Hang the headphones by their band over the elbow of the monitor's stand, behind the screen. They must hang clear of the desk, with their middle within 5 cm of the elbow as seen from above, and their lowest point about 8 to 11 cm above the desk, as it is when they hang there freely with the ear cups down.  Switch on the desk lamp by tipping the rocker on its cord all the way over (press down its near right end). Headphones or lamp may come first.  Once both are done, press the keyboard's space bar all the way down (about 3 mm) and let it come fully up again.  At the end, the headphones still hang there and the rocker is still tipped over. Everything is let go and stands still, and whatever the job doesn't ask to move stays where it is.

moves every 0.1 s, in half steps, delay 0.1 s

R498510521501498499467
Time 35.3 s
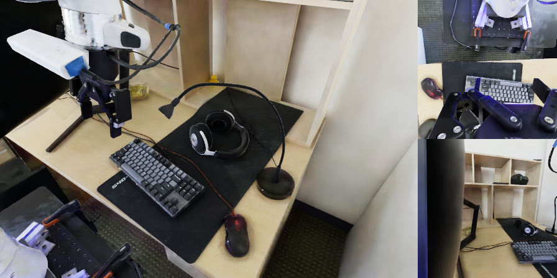C541 R447579341480597487418491557088e376487268

R496518541503494494467
R494530568506492492469
R492540586507490490480
R491544593507492490490
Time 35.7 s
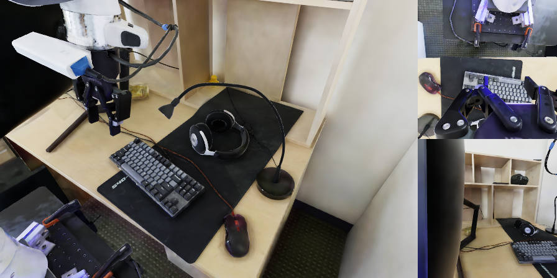C541 R446580345483598487416492554064e377487269

R493532569504496493500
R495532569506496494500
R498532578507494493500
R498536589509492492500
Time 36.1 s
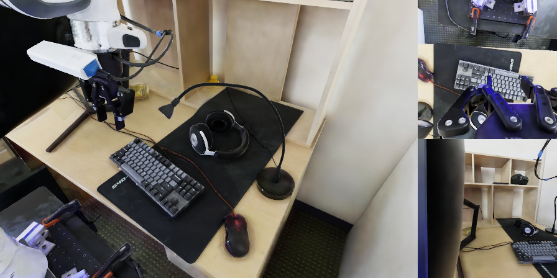C541 R445586356488599489413495549054e380485273

R501538598507490493500
R505538602507490493500
R511536605507490493500
R522530608509488494500
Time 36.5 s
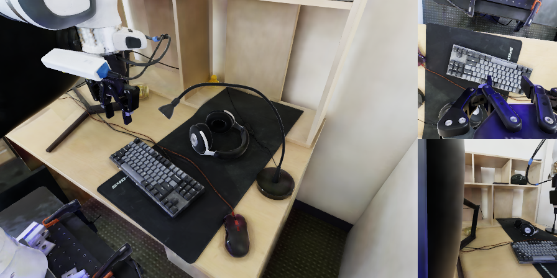C541 R445592369494600493410498543054e386483281

R531526608509486494500
R536524608510484496500
R543520606509480497500
R550518605510478499500
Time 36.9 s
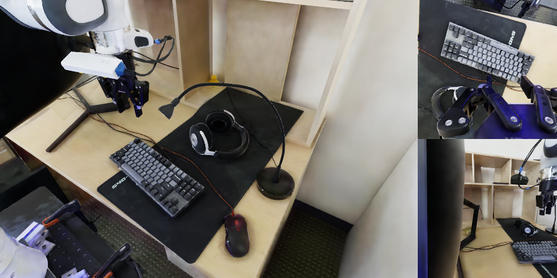C541 R448596383499600497407500536054e392481291

R555516604508478500500
R560514604508476500500
R566512601508476500500
R569512598508476500500
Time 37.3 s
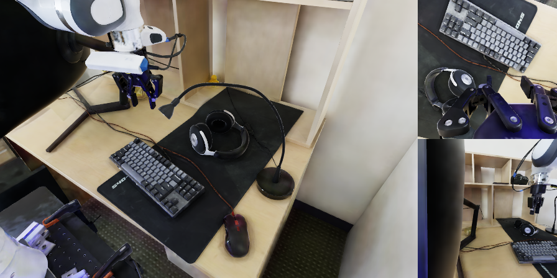C541 R455598396501600501403500525054e398482302

R553508574507482501500
R558508570507482501500
R565506571507480501500
R575504578508478500500
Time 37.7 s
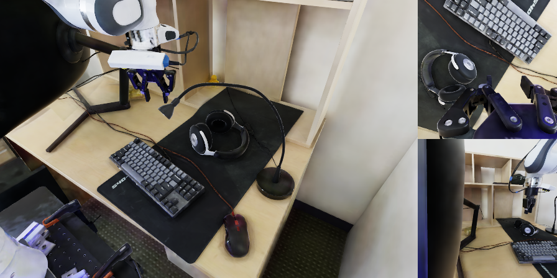C541 R463600405501600503401500516054e404484312

R562502563508484500500
R570506560506484500500
R577506558506482500500
R587504563506478500500
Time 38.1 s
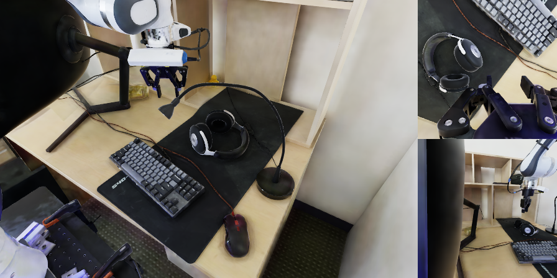C541 R471601413501600506400500507054e409487319

R599504560504478501500
R603504556503478503500
R599504549501480504500
R576502540501484504500
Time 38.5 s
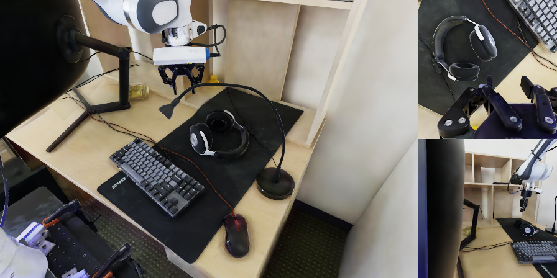C541 R482602419501600508400502498054e414491325

R565500534501486504500
R554498531500486503500
R548496529500488503500
R544494524501490504500
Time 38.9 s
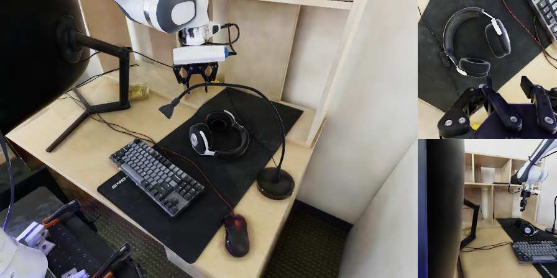C541 R493603423501600508400502490054e420496331

R538494521501490504500
R532496519501492504500
R528496517501492504500
R525494517501494504500
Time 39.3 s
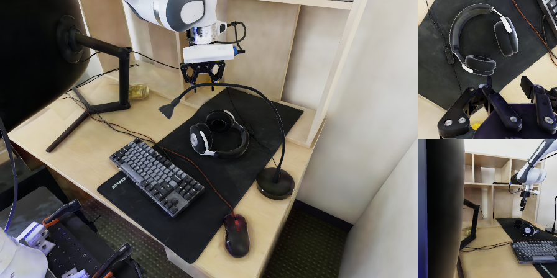C541 R498603425501600508401502487054e423499334

R524494516501494504500
R524494516501494504500
R518494513501494504500
R511494511501496504500
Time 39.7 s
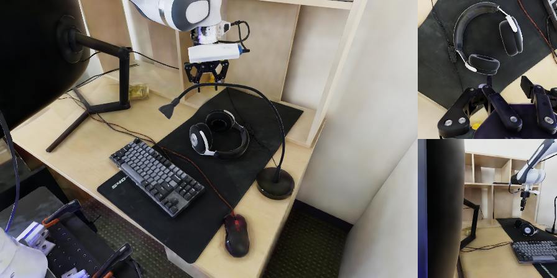C541 R501603426501600508401502485054e425500335

R507494510
R504494510
R503492509
R503492509
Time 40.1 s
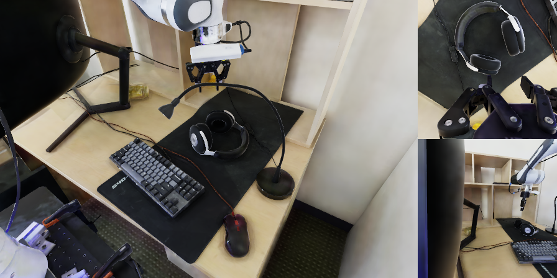C541 R501603426501600508401502484054e425501335

R503492506
R503492506
R503494506
R503494506
R503492506
R503492506
R503492506
R516510504497498503491
R530526502496498501491
R550548499493500499493
R564566493487500496500
R571572492486500494500
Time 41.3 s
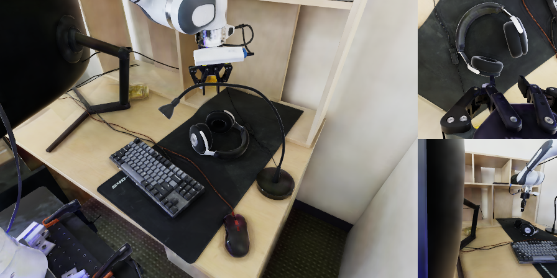C541 R504607426500600506401501484045e428504338

R576574492484500493500
R578572493484500490500
R576566495484500490500
R576566495484500490500
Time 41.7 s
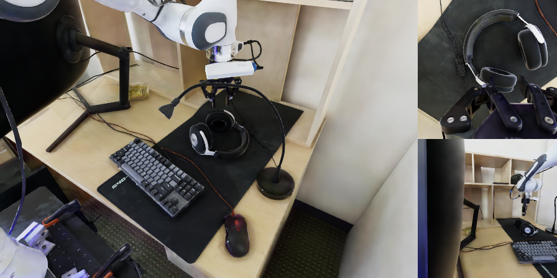C541 R513619424502600500401502485045e433512343

R579566495483502489500
R578564493483502489500
R578568493483504489500
R576570495484504490500
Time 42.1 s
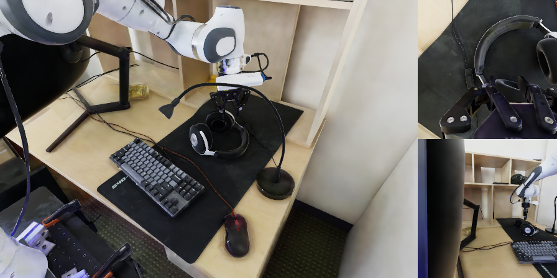C541 R522630422506600493401504484045e438522348

R574570495484504490500
R566570496487504490500
R558566496490504490500
R544546499492504491500
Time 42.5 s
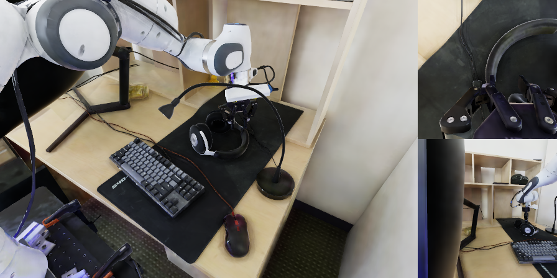C541 R529640420508599487401506484045e442532351

R535538499493504493500
R528532500496504493500
R524532496496504496500
R517528494496502496500
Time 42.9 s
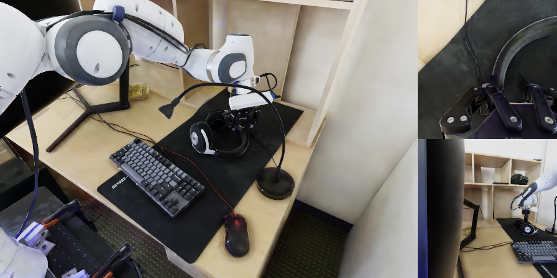C541 R533647420509598485401507484045e445541353

R516528493
R517522497
R517518500
R517516500500502494500
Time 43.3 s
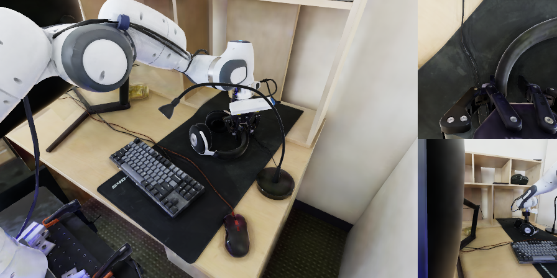C541 R534652419509598484401506484045e445544353

R517516500500502494500
R518518502500502494500
R520516503500502494500
R518510504501502493500
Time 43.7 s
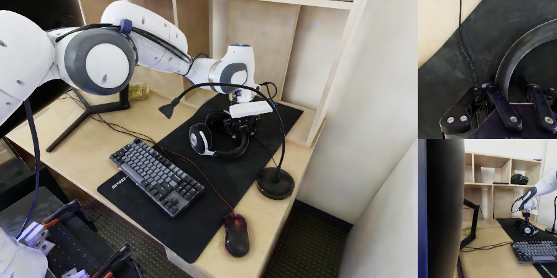C541 R534655418508598483401506485045e446545353

R518504507501502493500
R518500507501502493500
R516498507501502493500
R516498507501502493500
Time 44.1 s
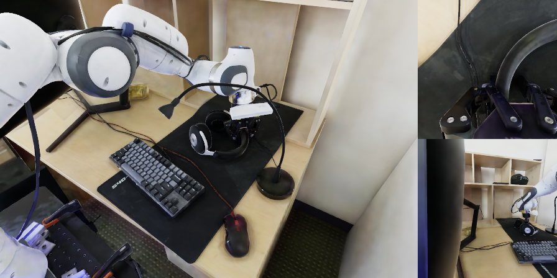C541 R534656417508598483401506485045e446546353

R517498506501502493500
R517498506501502493500
R517498506501502493500
R517498506501502493500
R517498506500502494500
R513498504
R508500503
R507500501
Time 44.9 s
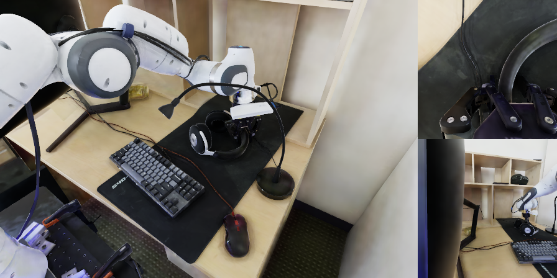C541 R535656418510598484401508485045e446547353

R506500500
R506498500
R504498501
R504498501
R504498501
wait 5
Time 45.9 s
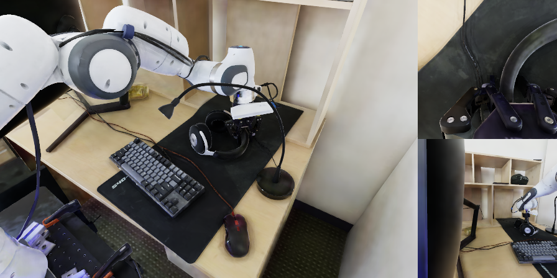C541 R536656418511598484401508485045e446547353

hold
hold
hold
hold
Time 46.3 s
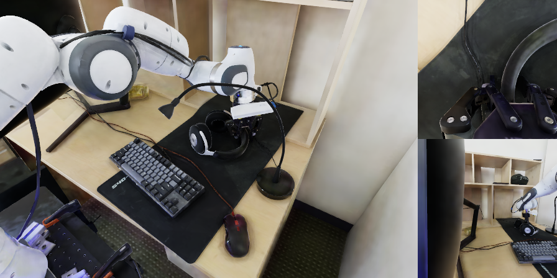C541 R536656419511598483401509485045e446548353

hold
R497500497500500500460
R497500497500500500460
R497500497500500500460
R497500497500500500467
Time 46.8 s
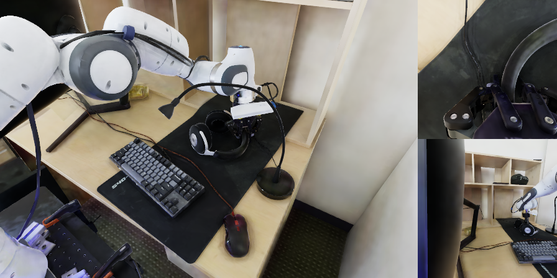C541 R536656419511598483401509485032e446548353

R497500497500500500474
R497500497500500500476
R497500497500500500476
R497500497500500500477
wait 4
R496490499
R493478501
R490452504
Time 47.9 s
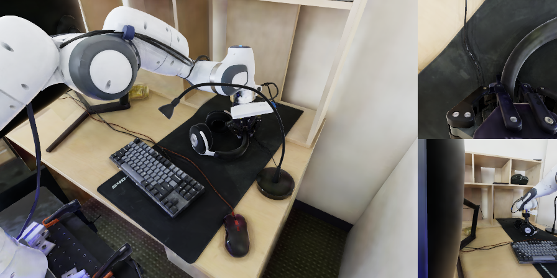C541 R536656418511598483401509486023e446547353

R486430508
R482402510
R476384510499500501479
R452382486489512506481
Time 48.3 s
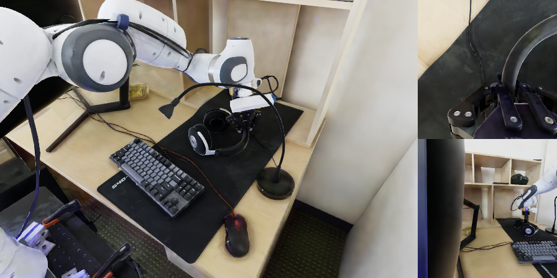C541 R536648420512598484402510486018e445542353

R429388463482526510482
R418404446474534511483
R415416440473536513484
R437436453477528508484
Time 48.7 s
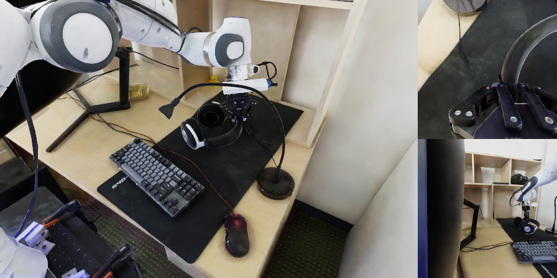C541 R527634416506597475400505496016e441534352

R439442453477530508490
R435442452476532510490
R446450460480528508490
R441442466480528508490
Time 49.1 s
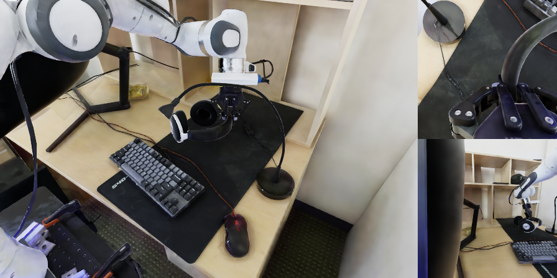C541 R518629408496593463401501511016e439530352

R432436469479532510490
R442442478483526508490
R436438484483530508490
R428434484482532510490
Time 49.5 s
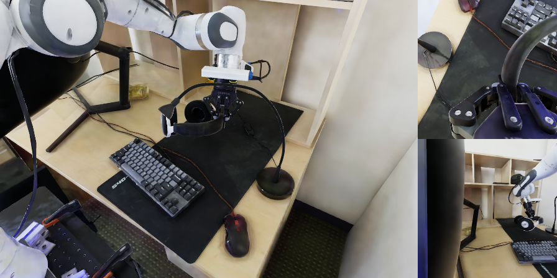C541 R510624402488588454403500525016e437528353

R439442490487528510490
R432436497486530511490
R424430497482536513490
R411422498477540514490
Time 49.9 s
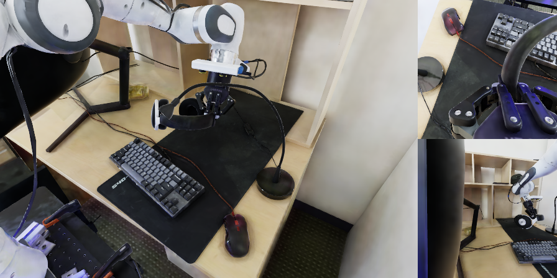C541 R501618398477582447408500539016e436527353

R407420502477542514490
R405420509476542513490
R405422515474542514490
R407422522474542514490
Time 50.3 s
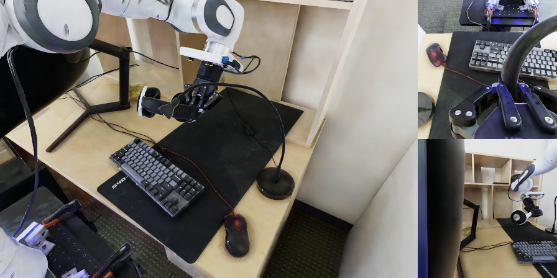C541 R487608395461572443418502558016e436527353

R409424528474542514490
R412426536474542514490
R415428539476542515490
R418428545476542515490
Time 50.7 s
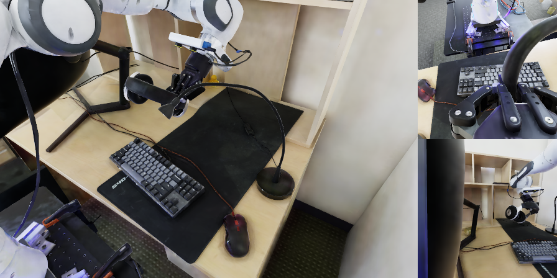C541 R473598396445561443433508574016e436529354

R421428548476542515490
R423428553476542515490
R425426555476542515490
R428426560474540517490
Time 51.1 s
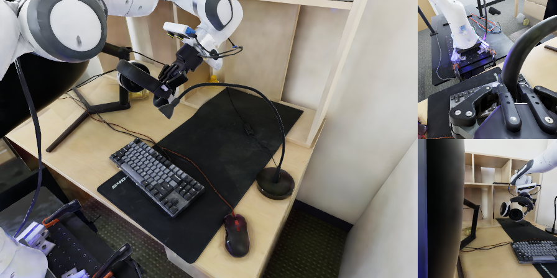C541 R460590402429550449451517585016e438531354

R430426566476540518490
R433426569476538518490
R437428570476538518490
R457442551484526515490
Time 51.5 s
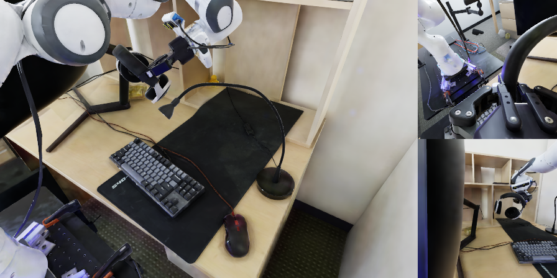C541 R450582411417539460469528591016e439532354

R457442554484526515490
R454440559483530517490
R462448552487526515490
R461448561486530514490
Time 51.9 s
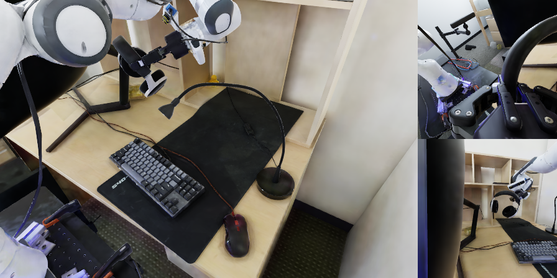C541 R444577417411532468480536591016e439532353

R459442572484534515490
R467444561489528514490
R464440566487530515490
R463438576484534515490
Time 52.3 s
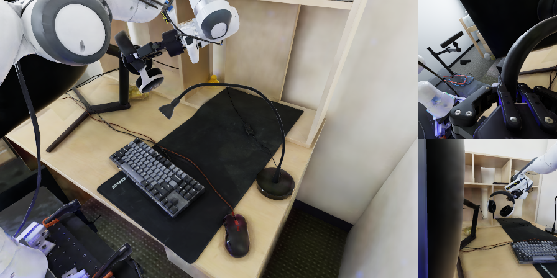C541 R439575426406525478491545589016e439532353

R470444563490528513490
R469446571487530513490
R470448580484534513490
R473452569487528513490
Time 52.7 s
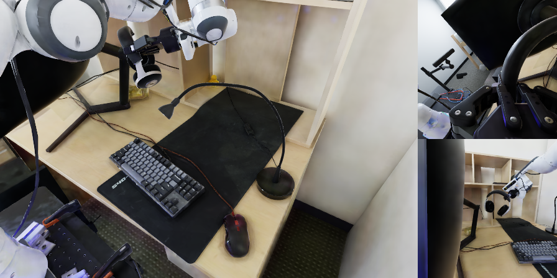C541 R435571436402519491503555584016e438529353

R471458576487530513490
R473462586486532514490
R477462576489528514490
R480472579490528513490
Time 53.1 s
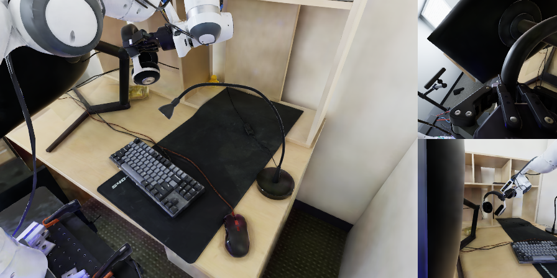C541 R432571447401516504513563577016e436528353

R481482583490528513490
R481486586490528513490
R484480564494520511490
R487488549500512508490
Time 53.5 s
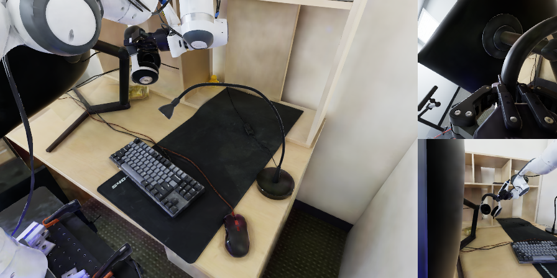C541 R430573456402513514520569570016e434528354

R491494542504508507490
R494498542506506506490
R496500541507504507490
R496498538507504507490
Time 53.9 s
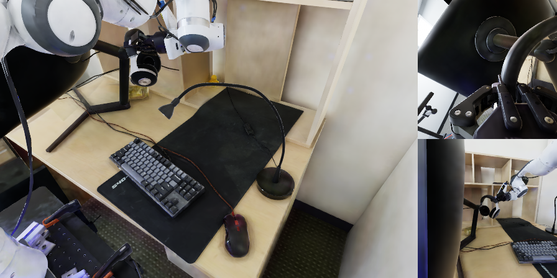C541 R428576460403513518522572566016e433528355

R497494537507502507490
R500490537508502506490
R500486537510502504490
R501486538510502504490
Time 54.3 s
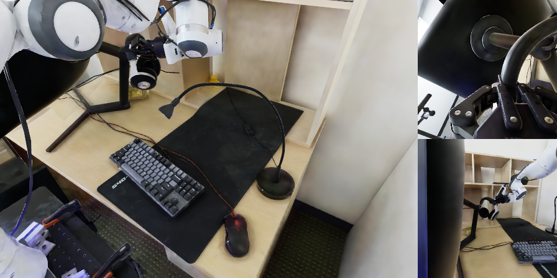C541 R427581462403512519522573565016e434531357

R501484538508500503490
R503480534510500504490
R503476531510500504490
R503474528510502504490
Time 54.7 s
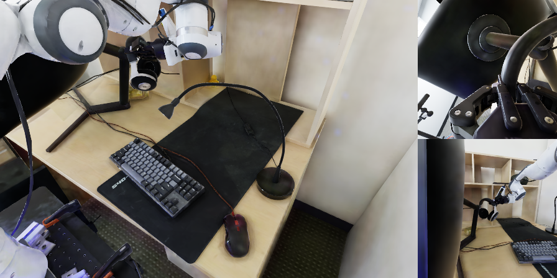C541 R426582464403512519522573565016e434533357

R504472527510502504490
R503470525510502504490
R503470525510500504490
R503468525510500504490
R503470525510500504490
R501470524508500506490
R503470523508500506490
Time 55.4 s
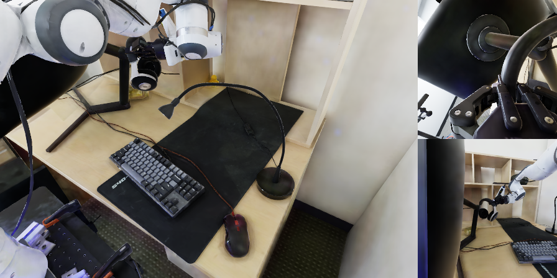C541 R426583464403513519522572565016e434533358

R503470523508502506490
R503470523508502506490
R503470523508502506490
R490474530508500506490
R477476537507500507490
R453490546506498509490
R436500555504498507490
R423504553504496513490
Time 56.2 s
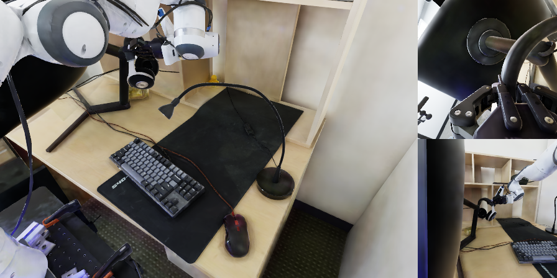C541 R423582467402510519521572566016e433534359

R421500548503496520490
R429490531504496530490
R439482515505494537490
R443472500507492541490
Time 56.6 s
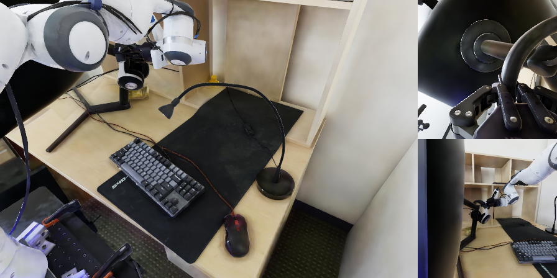C541 R411586473402503519515575565016e430538362

R446466491507492541490
R451458484510490538490
R465462484508492531490
R477474491508496523490
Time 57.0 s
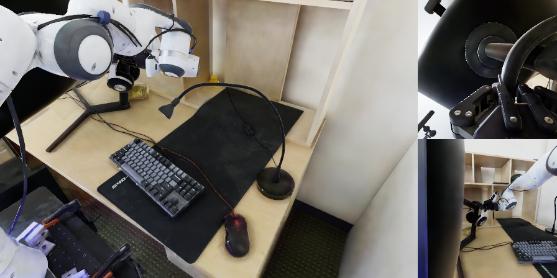C541 R405587473402489518503576564016e430542363

R483482491510496518490
R486490491510496516490
R487496493510496513490
R490502493510496510490
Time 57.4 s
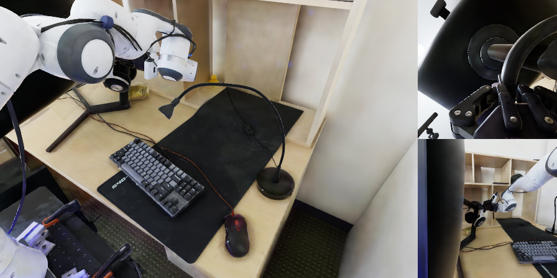C541 R403586473403483517498576565016e430544364

R490502493508496509490
R492502494508496506490
R492502494507496504490
R492502494508496503490
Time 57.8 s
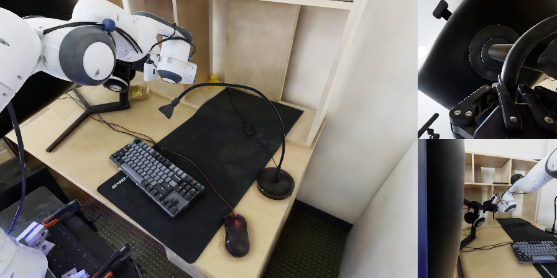C541 R403587473403481517496576565016e431544364

R492500494508496503490
R492500494508496503490
R493500496508496503490
R493500496508496503490
R493500496508496503490
R493500496508496503490
R493500496508496503490
R493500496507496504490
R496502499506498503490
R496502501
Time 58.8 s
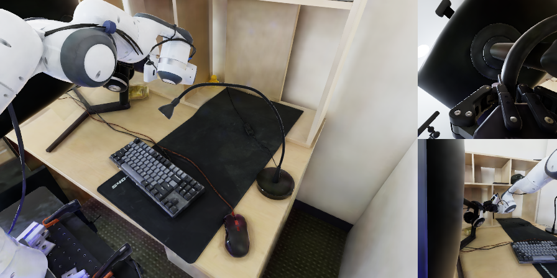C541 R402587472403479515494574567016e431546364

hold
hold
hold
hold
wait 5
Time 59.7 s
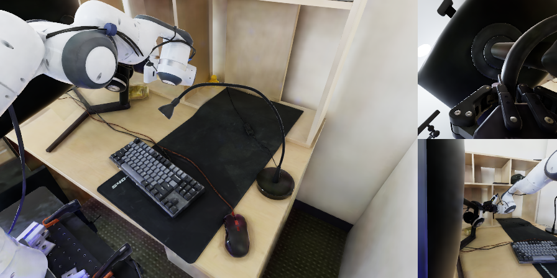C541 R402587471404478515494574567016e431546364

R500500503499500499529
R500500503499500499529
R500500503499500499529
R503500503499500499520
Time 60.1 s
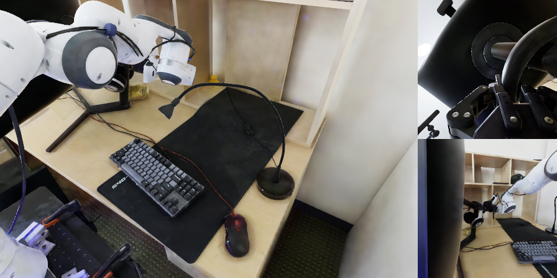C541 R401587472404478514493573568025e431547364

R510500501499502499510
R514500500
R514500500
R514500500
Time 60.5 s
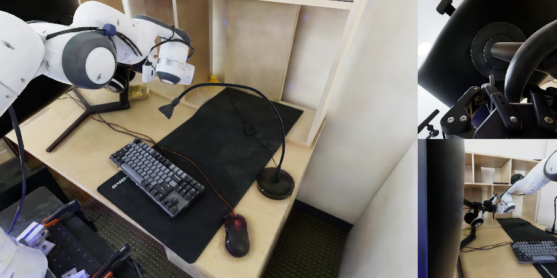C541 R400587472403478514493573568045e430547365

R514502500
R514502500
R514502500
R514500500
R514500500
R513500499
R511500500
R511500500
R511500500
R511500500
R511500500
R510500499
R507500499
hold
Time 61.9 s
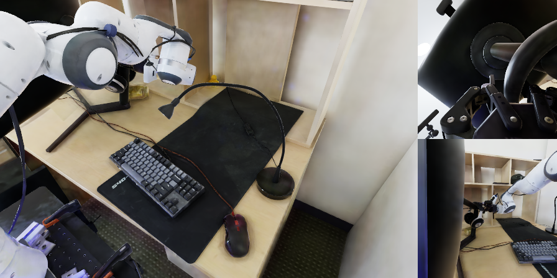C541 R402587472403478515494573568045e430547364

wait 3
R507502499497502500500
R517504497497506500500
R534508495499510501500
R550510490499514501500
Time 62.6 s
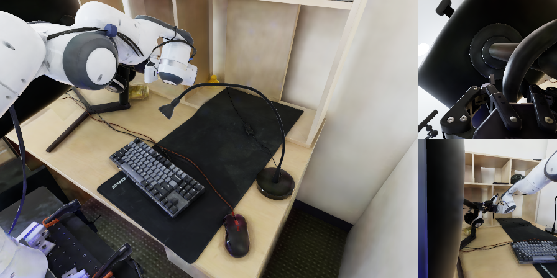C541 R403588472404479516495573568045e431547364

R564510485499520499500
R571508481500522497500
R575498471497526491500
R578488462496528484500
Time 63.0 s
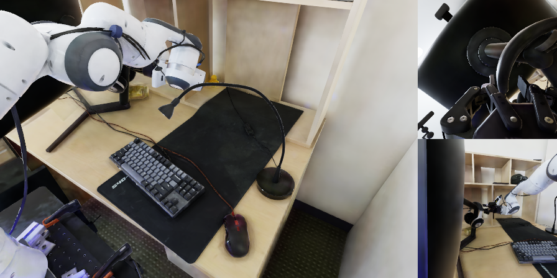C541 R413591471405481524502574567045e434545362

R561480462496524484500
R539482439502512476500
R519492417506500469500
R499500428506496475500
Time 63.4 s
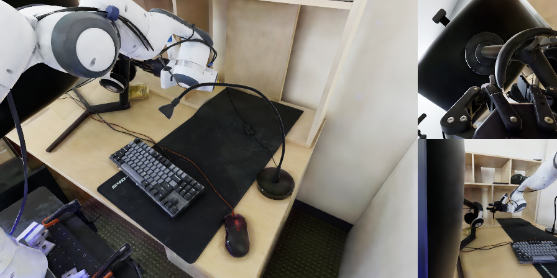C541 R425590467406489533515574566045e437537357

R496510422507490470500
R496524417510484465500
R502538408514480458500
R509542407516478453500
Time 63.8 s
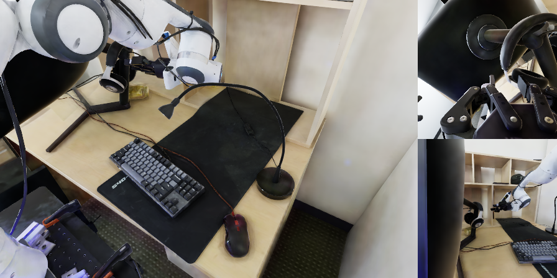C541 R427593457404503528522568570045e436529354

R516546411516476453500
R520548415516476453500
R529552421516474453500
R534554424516474453500
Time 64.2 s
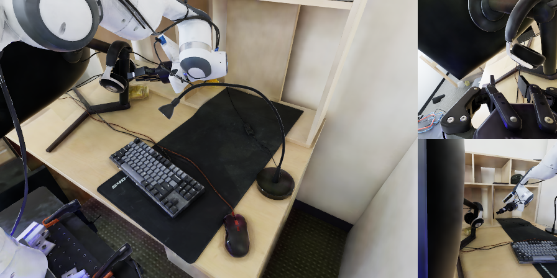C541 R431599447404521519528557577045e435525353

R523536444511482466500
R526536446513482468500
R533542445513480465500
R524534451511482472500
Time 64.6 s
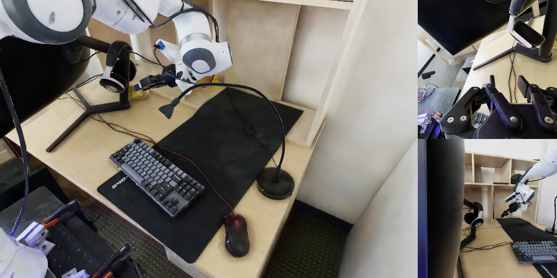C541 R438607439408538512530546583045e433523352

R533534451510480470500
R541538451511478466500
R533532456509482472500
R540532458510482470460
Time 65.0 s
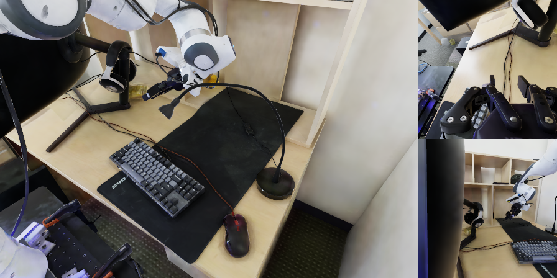C541 R446614433416554507530535589045e432521352

R550536456511480469460
R543530461510480473460
R548530461510480470468
R557532461510478468478
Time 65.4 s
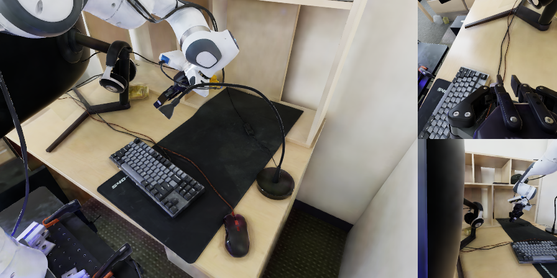C541 R454619430424565504528527592022e431520352

R547528465509480472488
R551526466510480470500
R560526469511478469500
R554524469509480472500
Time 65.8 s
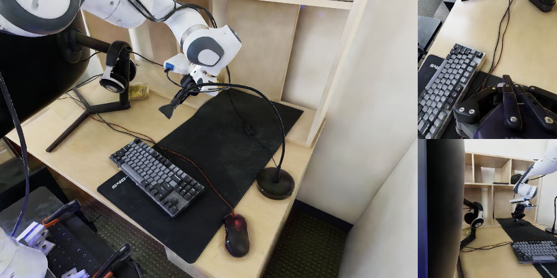C541 R465625428436577502524517596000e431520352

R560522472509478472500
R565522472510478470500
R560520475509478472500
R564522476509478472500
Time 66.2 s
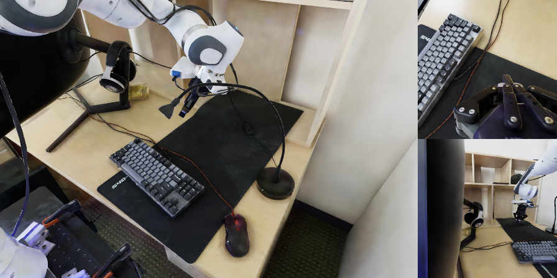C541 R477629426449586502518508598000e430520352

R569522479509478469500
R565522481509478472500
R568520483507478470500
R574522486507478470500
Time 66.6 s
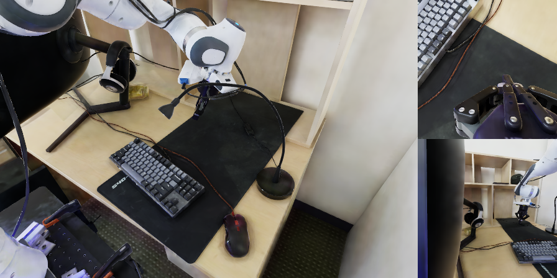C541 R488632426461592504512501599000e430519352

R571522489506478472500
R575522490506478472500
R581526493504478470500
R578526496504478470500
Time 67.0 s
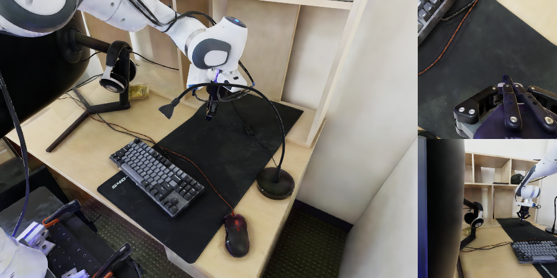C541 R502633426477597507503494600000e431520352

R582526500504478470500
R588524503506476469500
R588522506506476472500
R592524508506478472500
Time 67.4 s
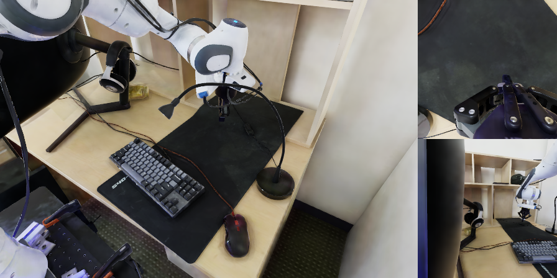C541 R514635427493599510493489599000e432522353

R596524512506478472500
R593526512506478472500
R569524510502482479500
R558528510500484483500
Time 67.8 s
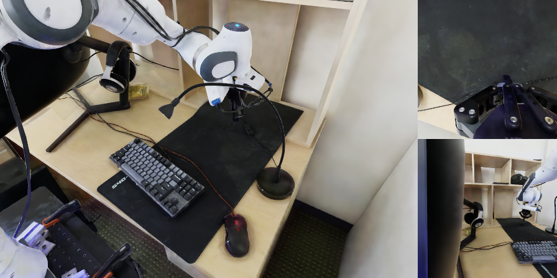C541 R528637428506599515484486598000e434526353

R549528510500486486500
R547528510501486487500
R544528507500486489500
R538526507501488490500
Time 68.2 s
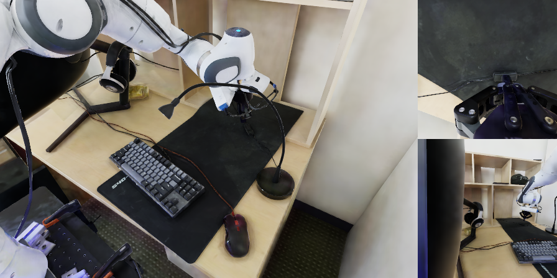C541 R535639429513598517479486597000e436530354

R531522509501490493500
R525520509501490493500
R521520510501490496500
R520520509501490496500
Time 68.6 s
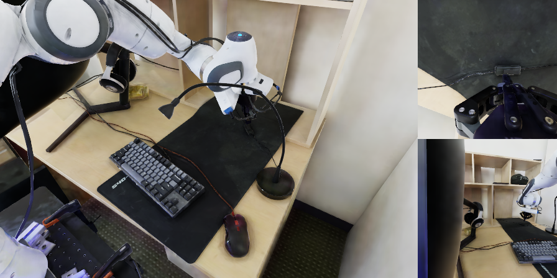C541 R539640430517597518476486596000e438533355

R521520507501490496500
R517518506500490497500
R510516504500492497500
R504514504500492500500
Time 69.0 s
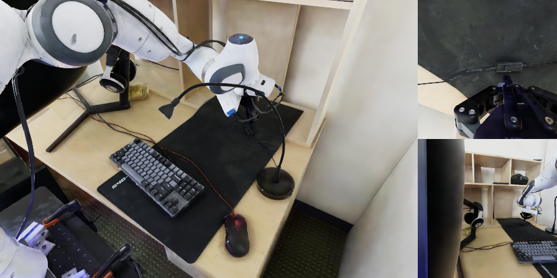C541 R542641430519596519475486596000e439535355

R501512504500494500500
R501512504500494500500
R501512504500494500500
R500512503499494501500
R500514503499494501500
R500514503499494501500
R499514501499494501500
R499514501499494501500
R499514501499494501500
R499514501499494501500
R499514501499494501500
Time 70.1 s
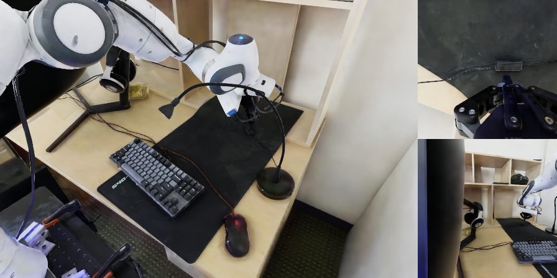C541 R542641431520596519474486596000e439535355

R500512500
R503508500
hold
hold
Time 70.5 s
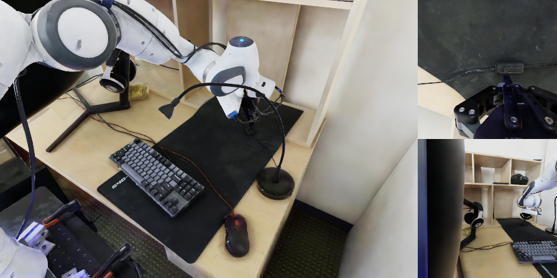C541 R542643431519596519472486595000e440536354

hold
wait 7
R496512501500498500500
R494526503499494499500
R494534506499494499500
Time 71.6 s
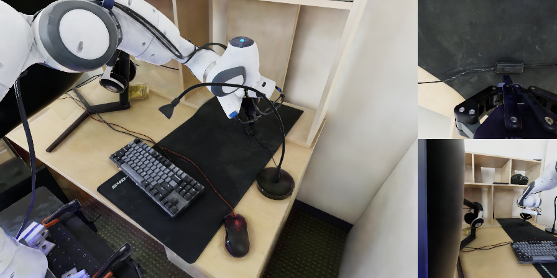C541 R542644431518596519471486595000e441537354

R499538507499494499500
R504526507
R508520509
R511514509
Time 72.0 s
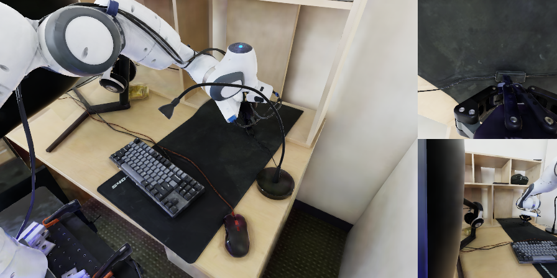C541 R541649431517597518469488594000e441540355

R511514509
R511514509
R511516509
R511518509
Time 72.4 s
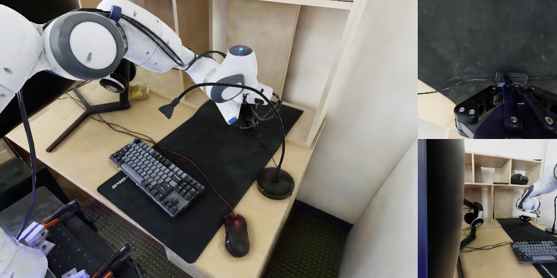C541 R541650432517597518468488594000e442541355

R510518507
R510520507
R507518507
R506518506
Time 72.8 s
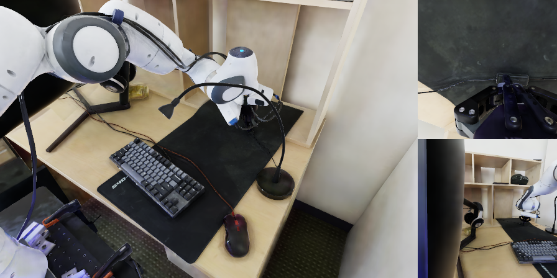C541 R542651432517597518468488594000e442543355

R506518506
R504518504
R504518504
R504518504
R504518504
R504518504
R504518504
R504518504
R503516503
R503516503
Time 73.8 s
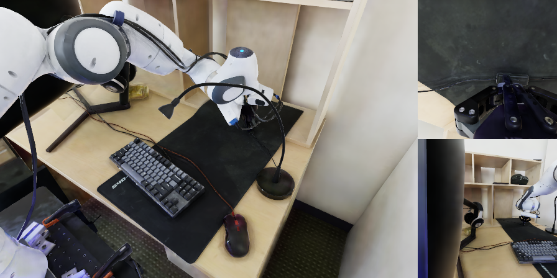C541 R542652433517597519468488594000e442543355

R503516503
R501504499
R499490493
R494464486
R490436476
R459430476499496499500
R428428476497494500500
R403436478494492503500
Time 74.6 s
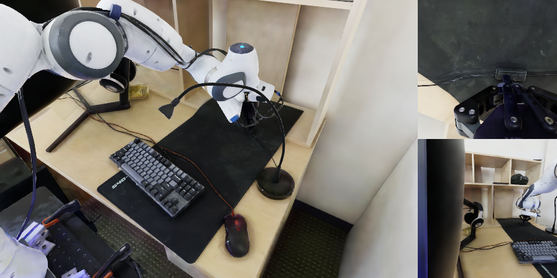C541 R542647432518596519467488594000e441539355

R384448477493490504500
R380454470493490504500
R381458463493490504500
R410466460494492503500
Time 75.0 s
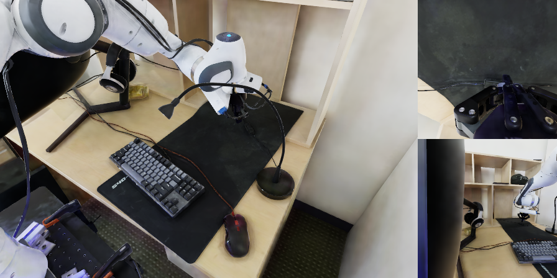C541 R528641433515597517462489592000e435529355

R413466454496492501500
R410466451496492501500
R398464449494492503500
R415468454496494501500
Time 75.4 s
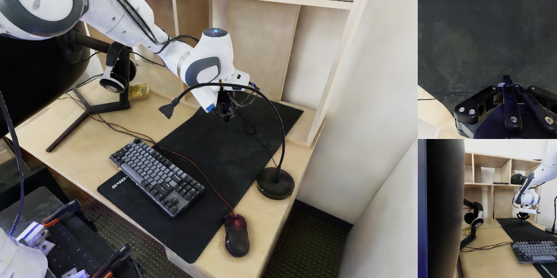C541 R517639431512598515458491590000e429521353

R411466453496494501500
R408468447496492501500
R401468443494492503500
R421472449496494501500
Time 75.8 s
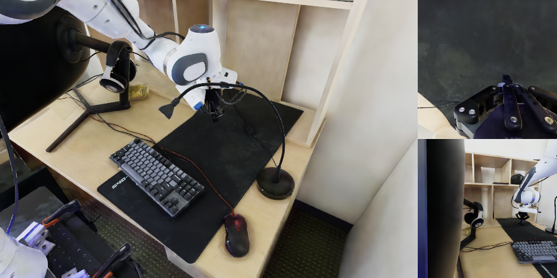C541 R506637428509599513454493588000e424514351

R418472446496494501500
R414472442497494500500
R403474436496492501500
R420476444
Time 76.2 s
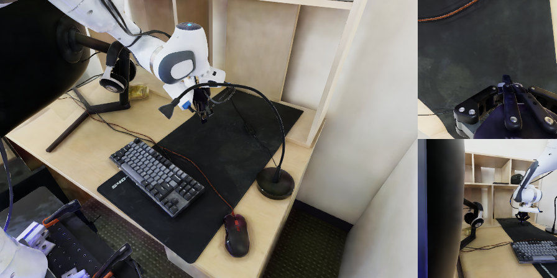C541 R495636425507599510449494586000e419508348

R417474442499496501500
R415476437499496501500
R408478430497494503500
R424478440
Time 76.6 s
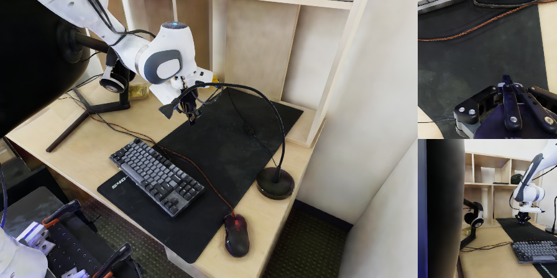C541 R484635420505600508445496584000e415503344

R421480437499496501500
R418482432497496503500
R410484426496496501500
R427484437
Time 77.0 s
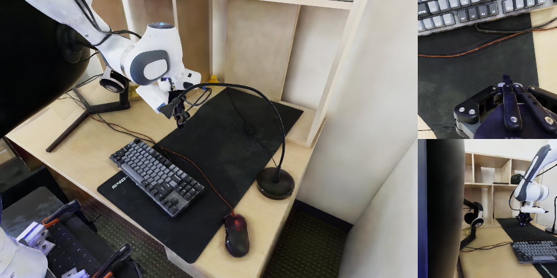C541 R475634416503600506441497581000e412498340

R424484435499498501500
R421486429499498504500
R413488420499496504500
R431488433
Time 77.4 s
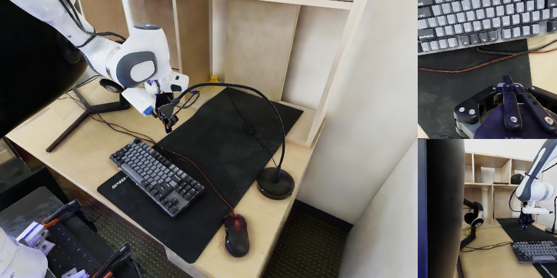C541 R464634408501600503437499578000e408494335

R428490430500498503500
R424492426497496503500
R416496418497494503500
R430494432
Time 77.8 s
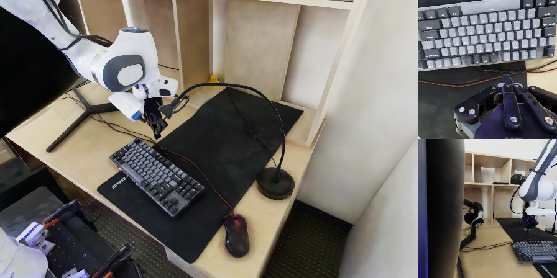C541 R457635402499600500434499575000e406491330

R431496428500498503500
R433500420499496504500
R431504413499496504500
R440502428501496504500
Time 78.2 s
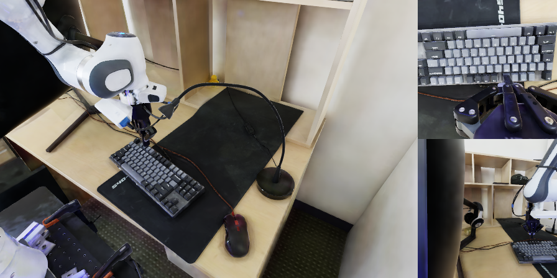C541 R448636393498600496430501571000e404488325

R447502432501496504500
R452500438501496504500
R458502440501496504500
R462502447501496504500
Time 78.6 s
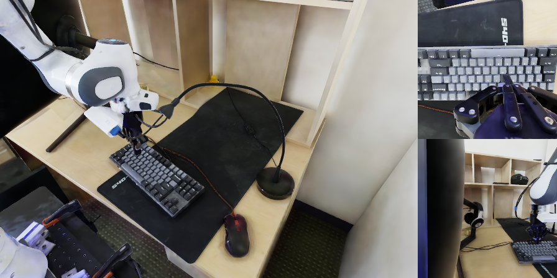C541 R442638385496600494428501569000e404487321

R468500453
R471498459503496503500
R473498462
R473498465
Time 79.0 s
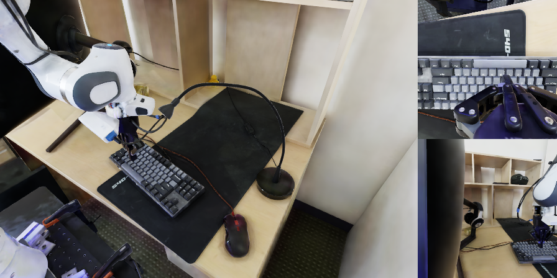C541 R440639381495600492427502568000e403486320

R475498463504498501500
R475498463
R478496469
R480494474
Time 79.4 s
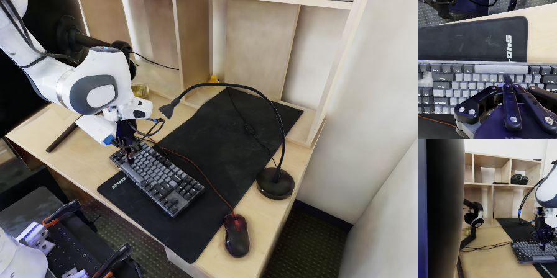C541 R438640378495599492425502567000e403486319

R482492479
R483492480
R485492482
R487494484
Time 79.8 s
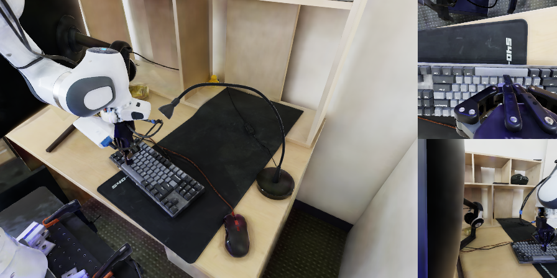C541 R437640377495600492425501566000e403485318

R489494486
R492496489
R494498489
R496498490
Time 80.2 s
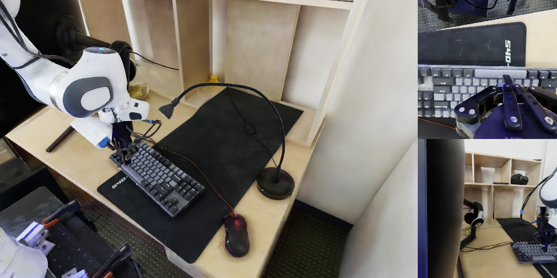C541 R436640376494600493425500566000e403485316

R496500490
R497500491
R497498491
R497498491
R497498491
R497500491
R497500491
R497500491
R497498494
R497498494
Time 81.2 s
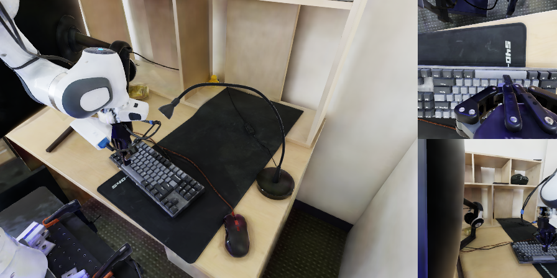C541 R436640376494600493425500567000e403485316

R497498494
R497500494
R497500494
R497500494
R497500494
R497500494
R499500496
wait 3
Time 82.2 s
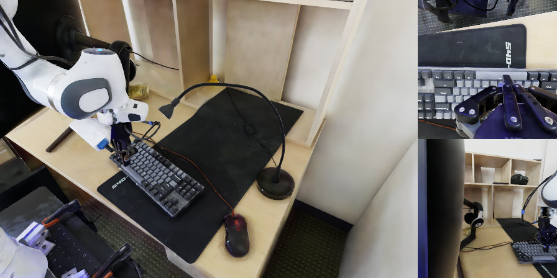C541 R436640375494600494426500567000e403485315

hold
R499520499
R499536499
R499544499
R499552499
R500554503
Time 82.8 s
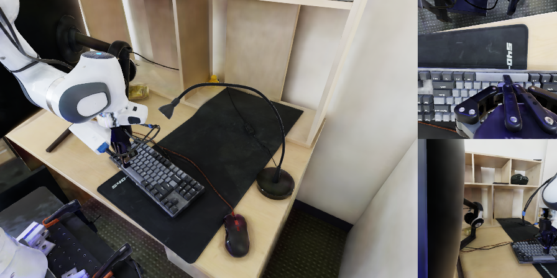C541 R436641375494600495425499566000e403485316

R499550504
R500546506
R501540507
R503534509
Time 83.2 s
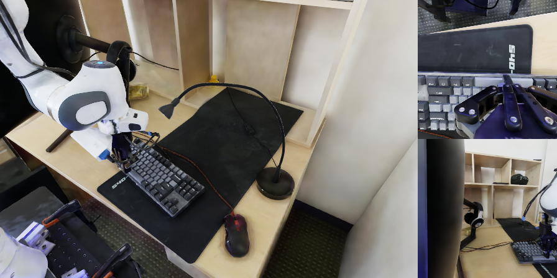C541 R435647374495600495425500566000e403487322

R504534510
R506534511
R506532511
R507528510
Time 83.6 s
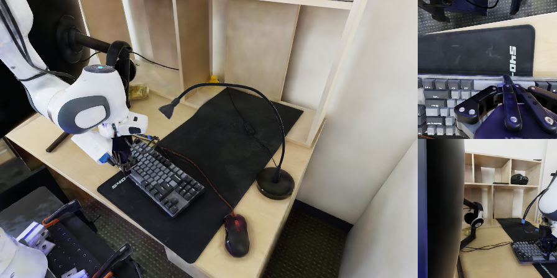C541 R435649373495600495425500566000e403488325

R506524511
R506520511
R506518511
R506518511
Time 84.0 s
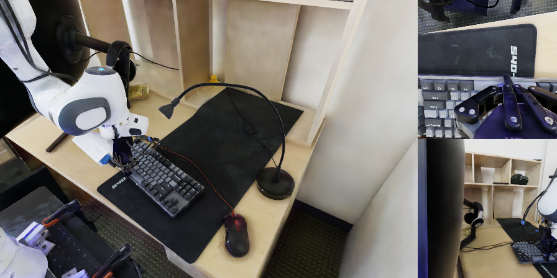C541 R435650373495600494425500566000e404489326

R506518511
R506516509
R504516507
R503516506
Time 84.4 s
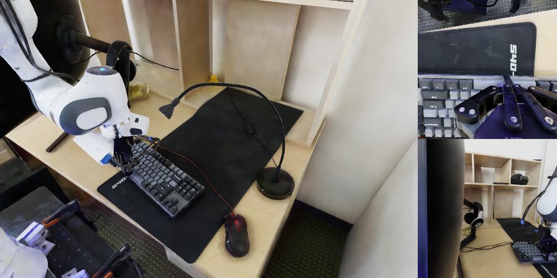C541 R435650374495600495425500566000e404489327

R503516506
R503516506
R503516506
R504516504
R504516504
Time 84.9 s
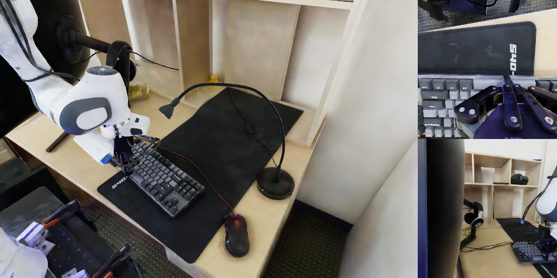C541 R435650374495600495425499567000e404489327

R503516503
R503516503
R503516503
R503502503
R503486503
R500454503496500501540
R497422500496500501540
R486380494497502503540
R472348489500504503540
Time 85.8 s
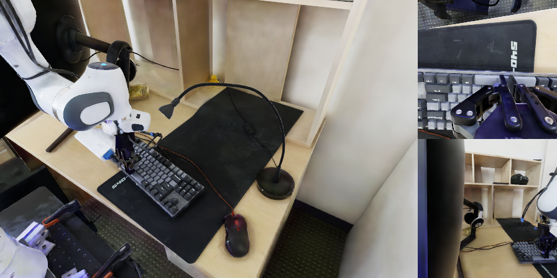C541 R437646375495600493424501565017e403487322

R461326480500504503540
R463366477501506501540
R461368469501506501540
R470414467500504500537
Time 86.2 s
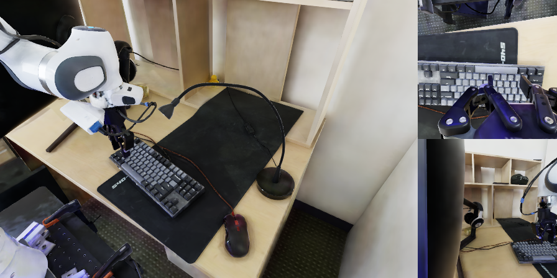C541 R434626376494600494424500565056e400482301

R479448470497504500527
R487476473497504500517
R493492476496504499507
R496498479496504499500
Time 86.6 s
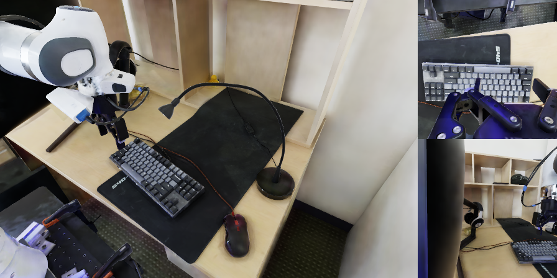C541 R431618375493600495424498565088e399482289

R496496482494504497500
R497496483496504499500
R497496483496504499500
R497496483
R497496483
R497496483
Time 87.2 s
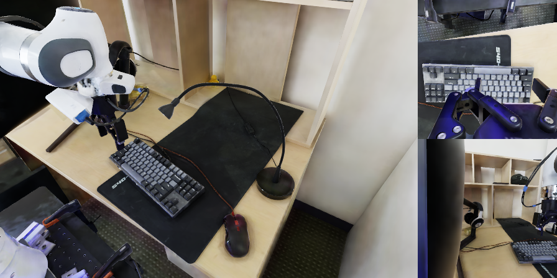C541 R431618374493600495424498566087e398482289

R497494486
R496494490
R497494494
R499496496
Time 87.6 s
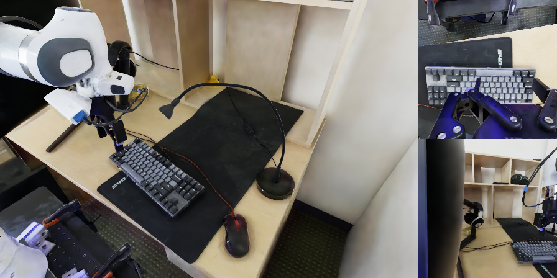C541 R431618373493600494425499567087e398482288

R500496497
hold
hold
hold
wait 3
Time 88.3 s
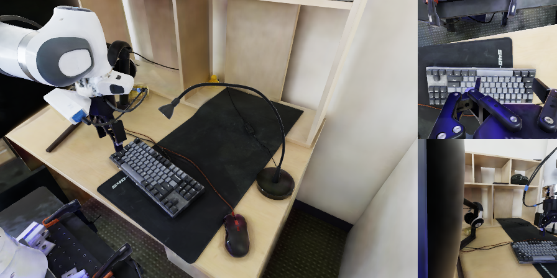C541 R431617372493600493426499567087e398482288

hold
hold
hold
hold
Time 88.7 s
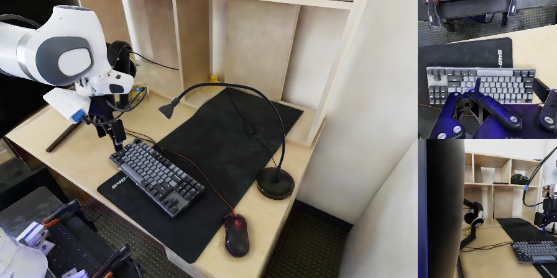C541 R431617372493600493426500567087e398482287

hold
hold
hold
hold
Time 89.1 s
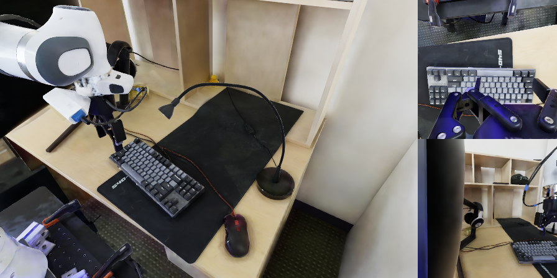C541 R431617372493600493426500567087e398482287

done
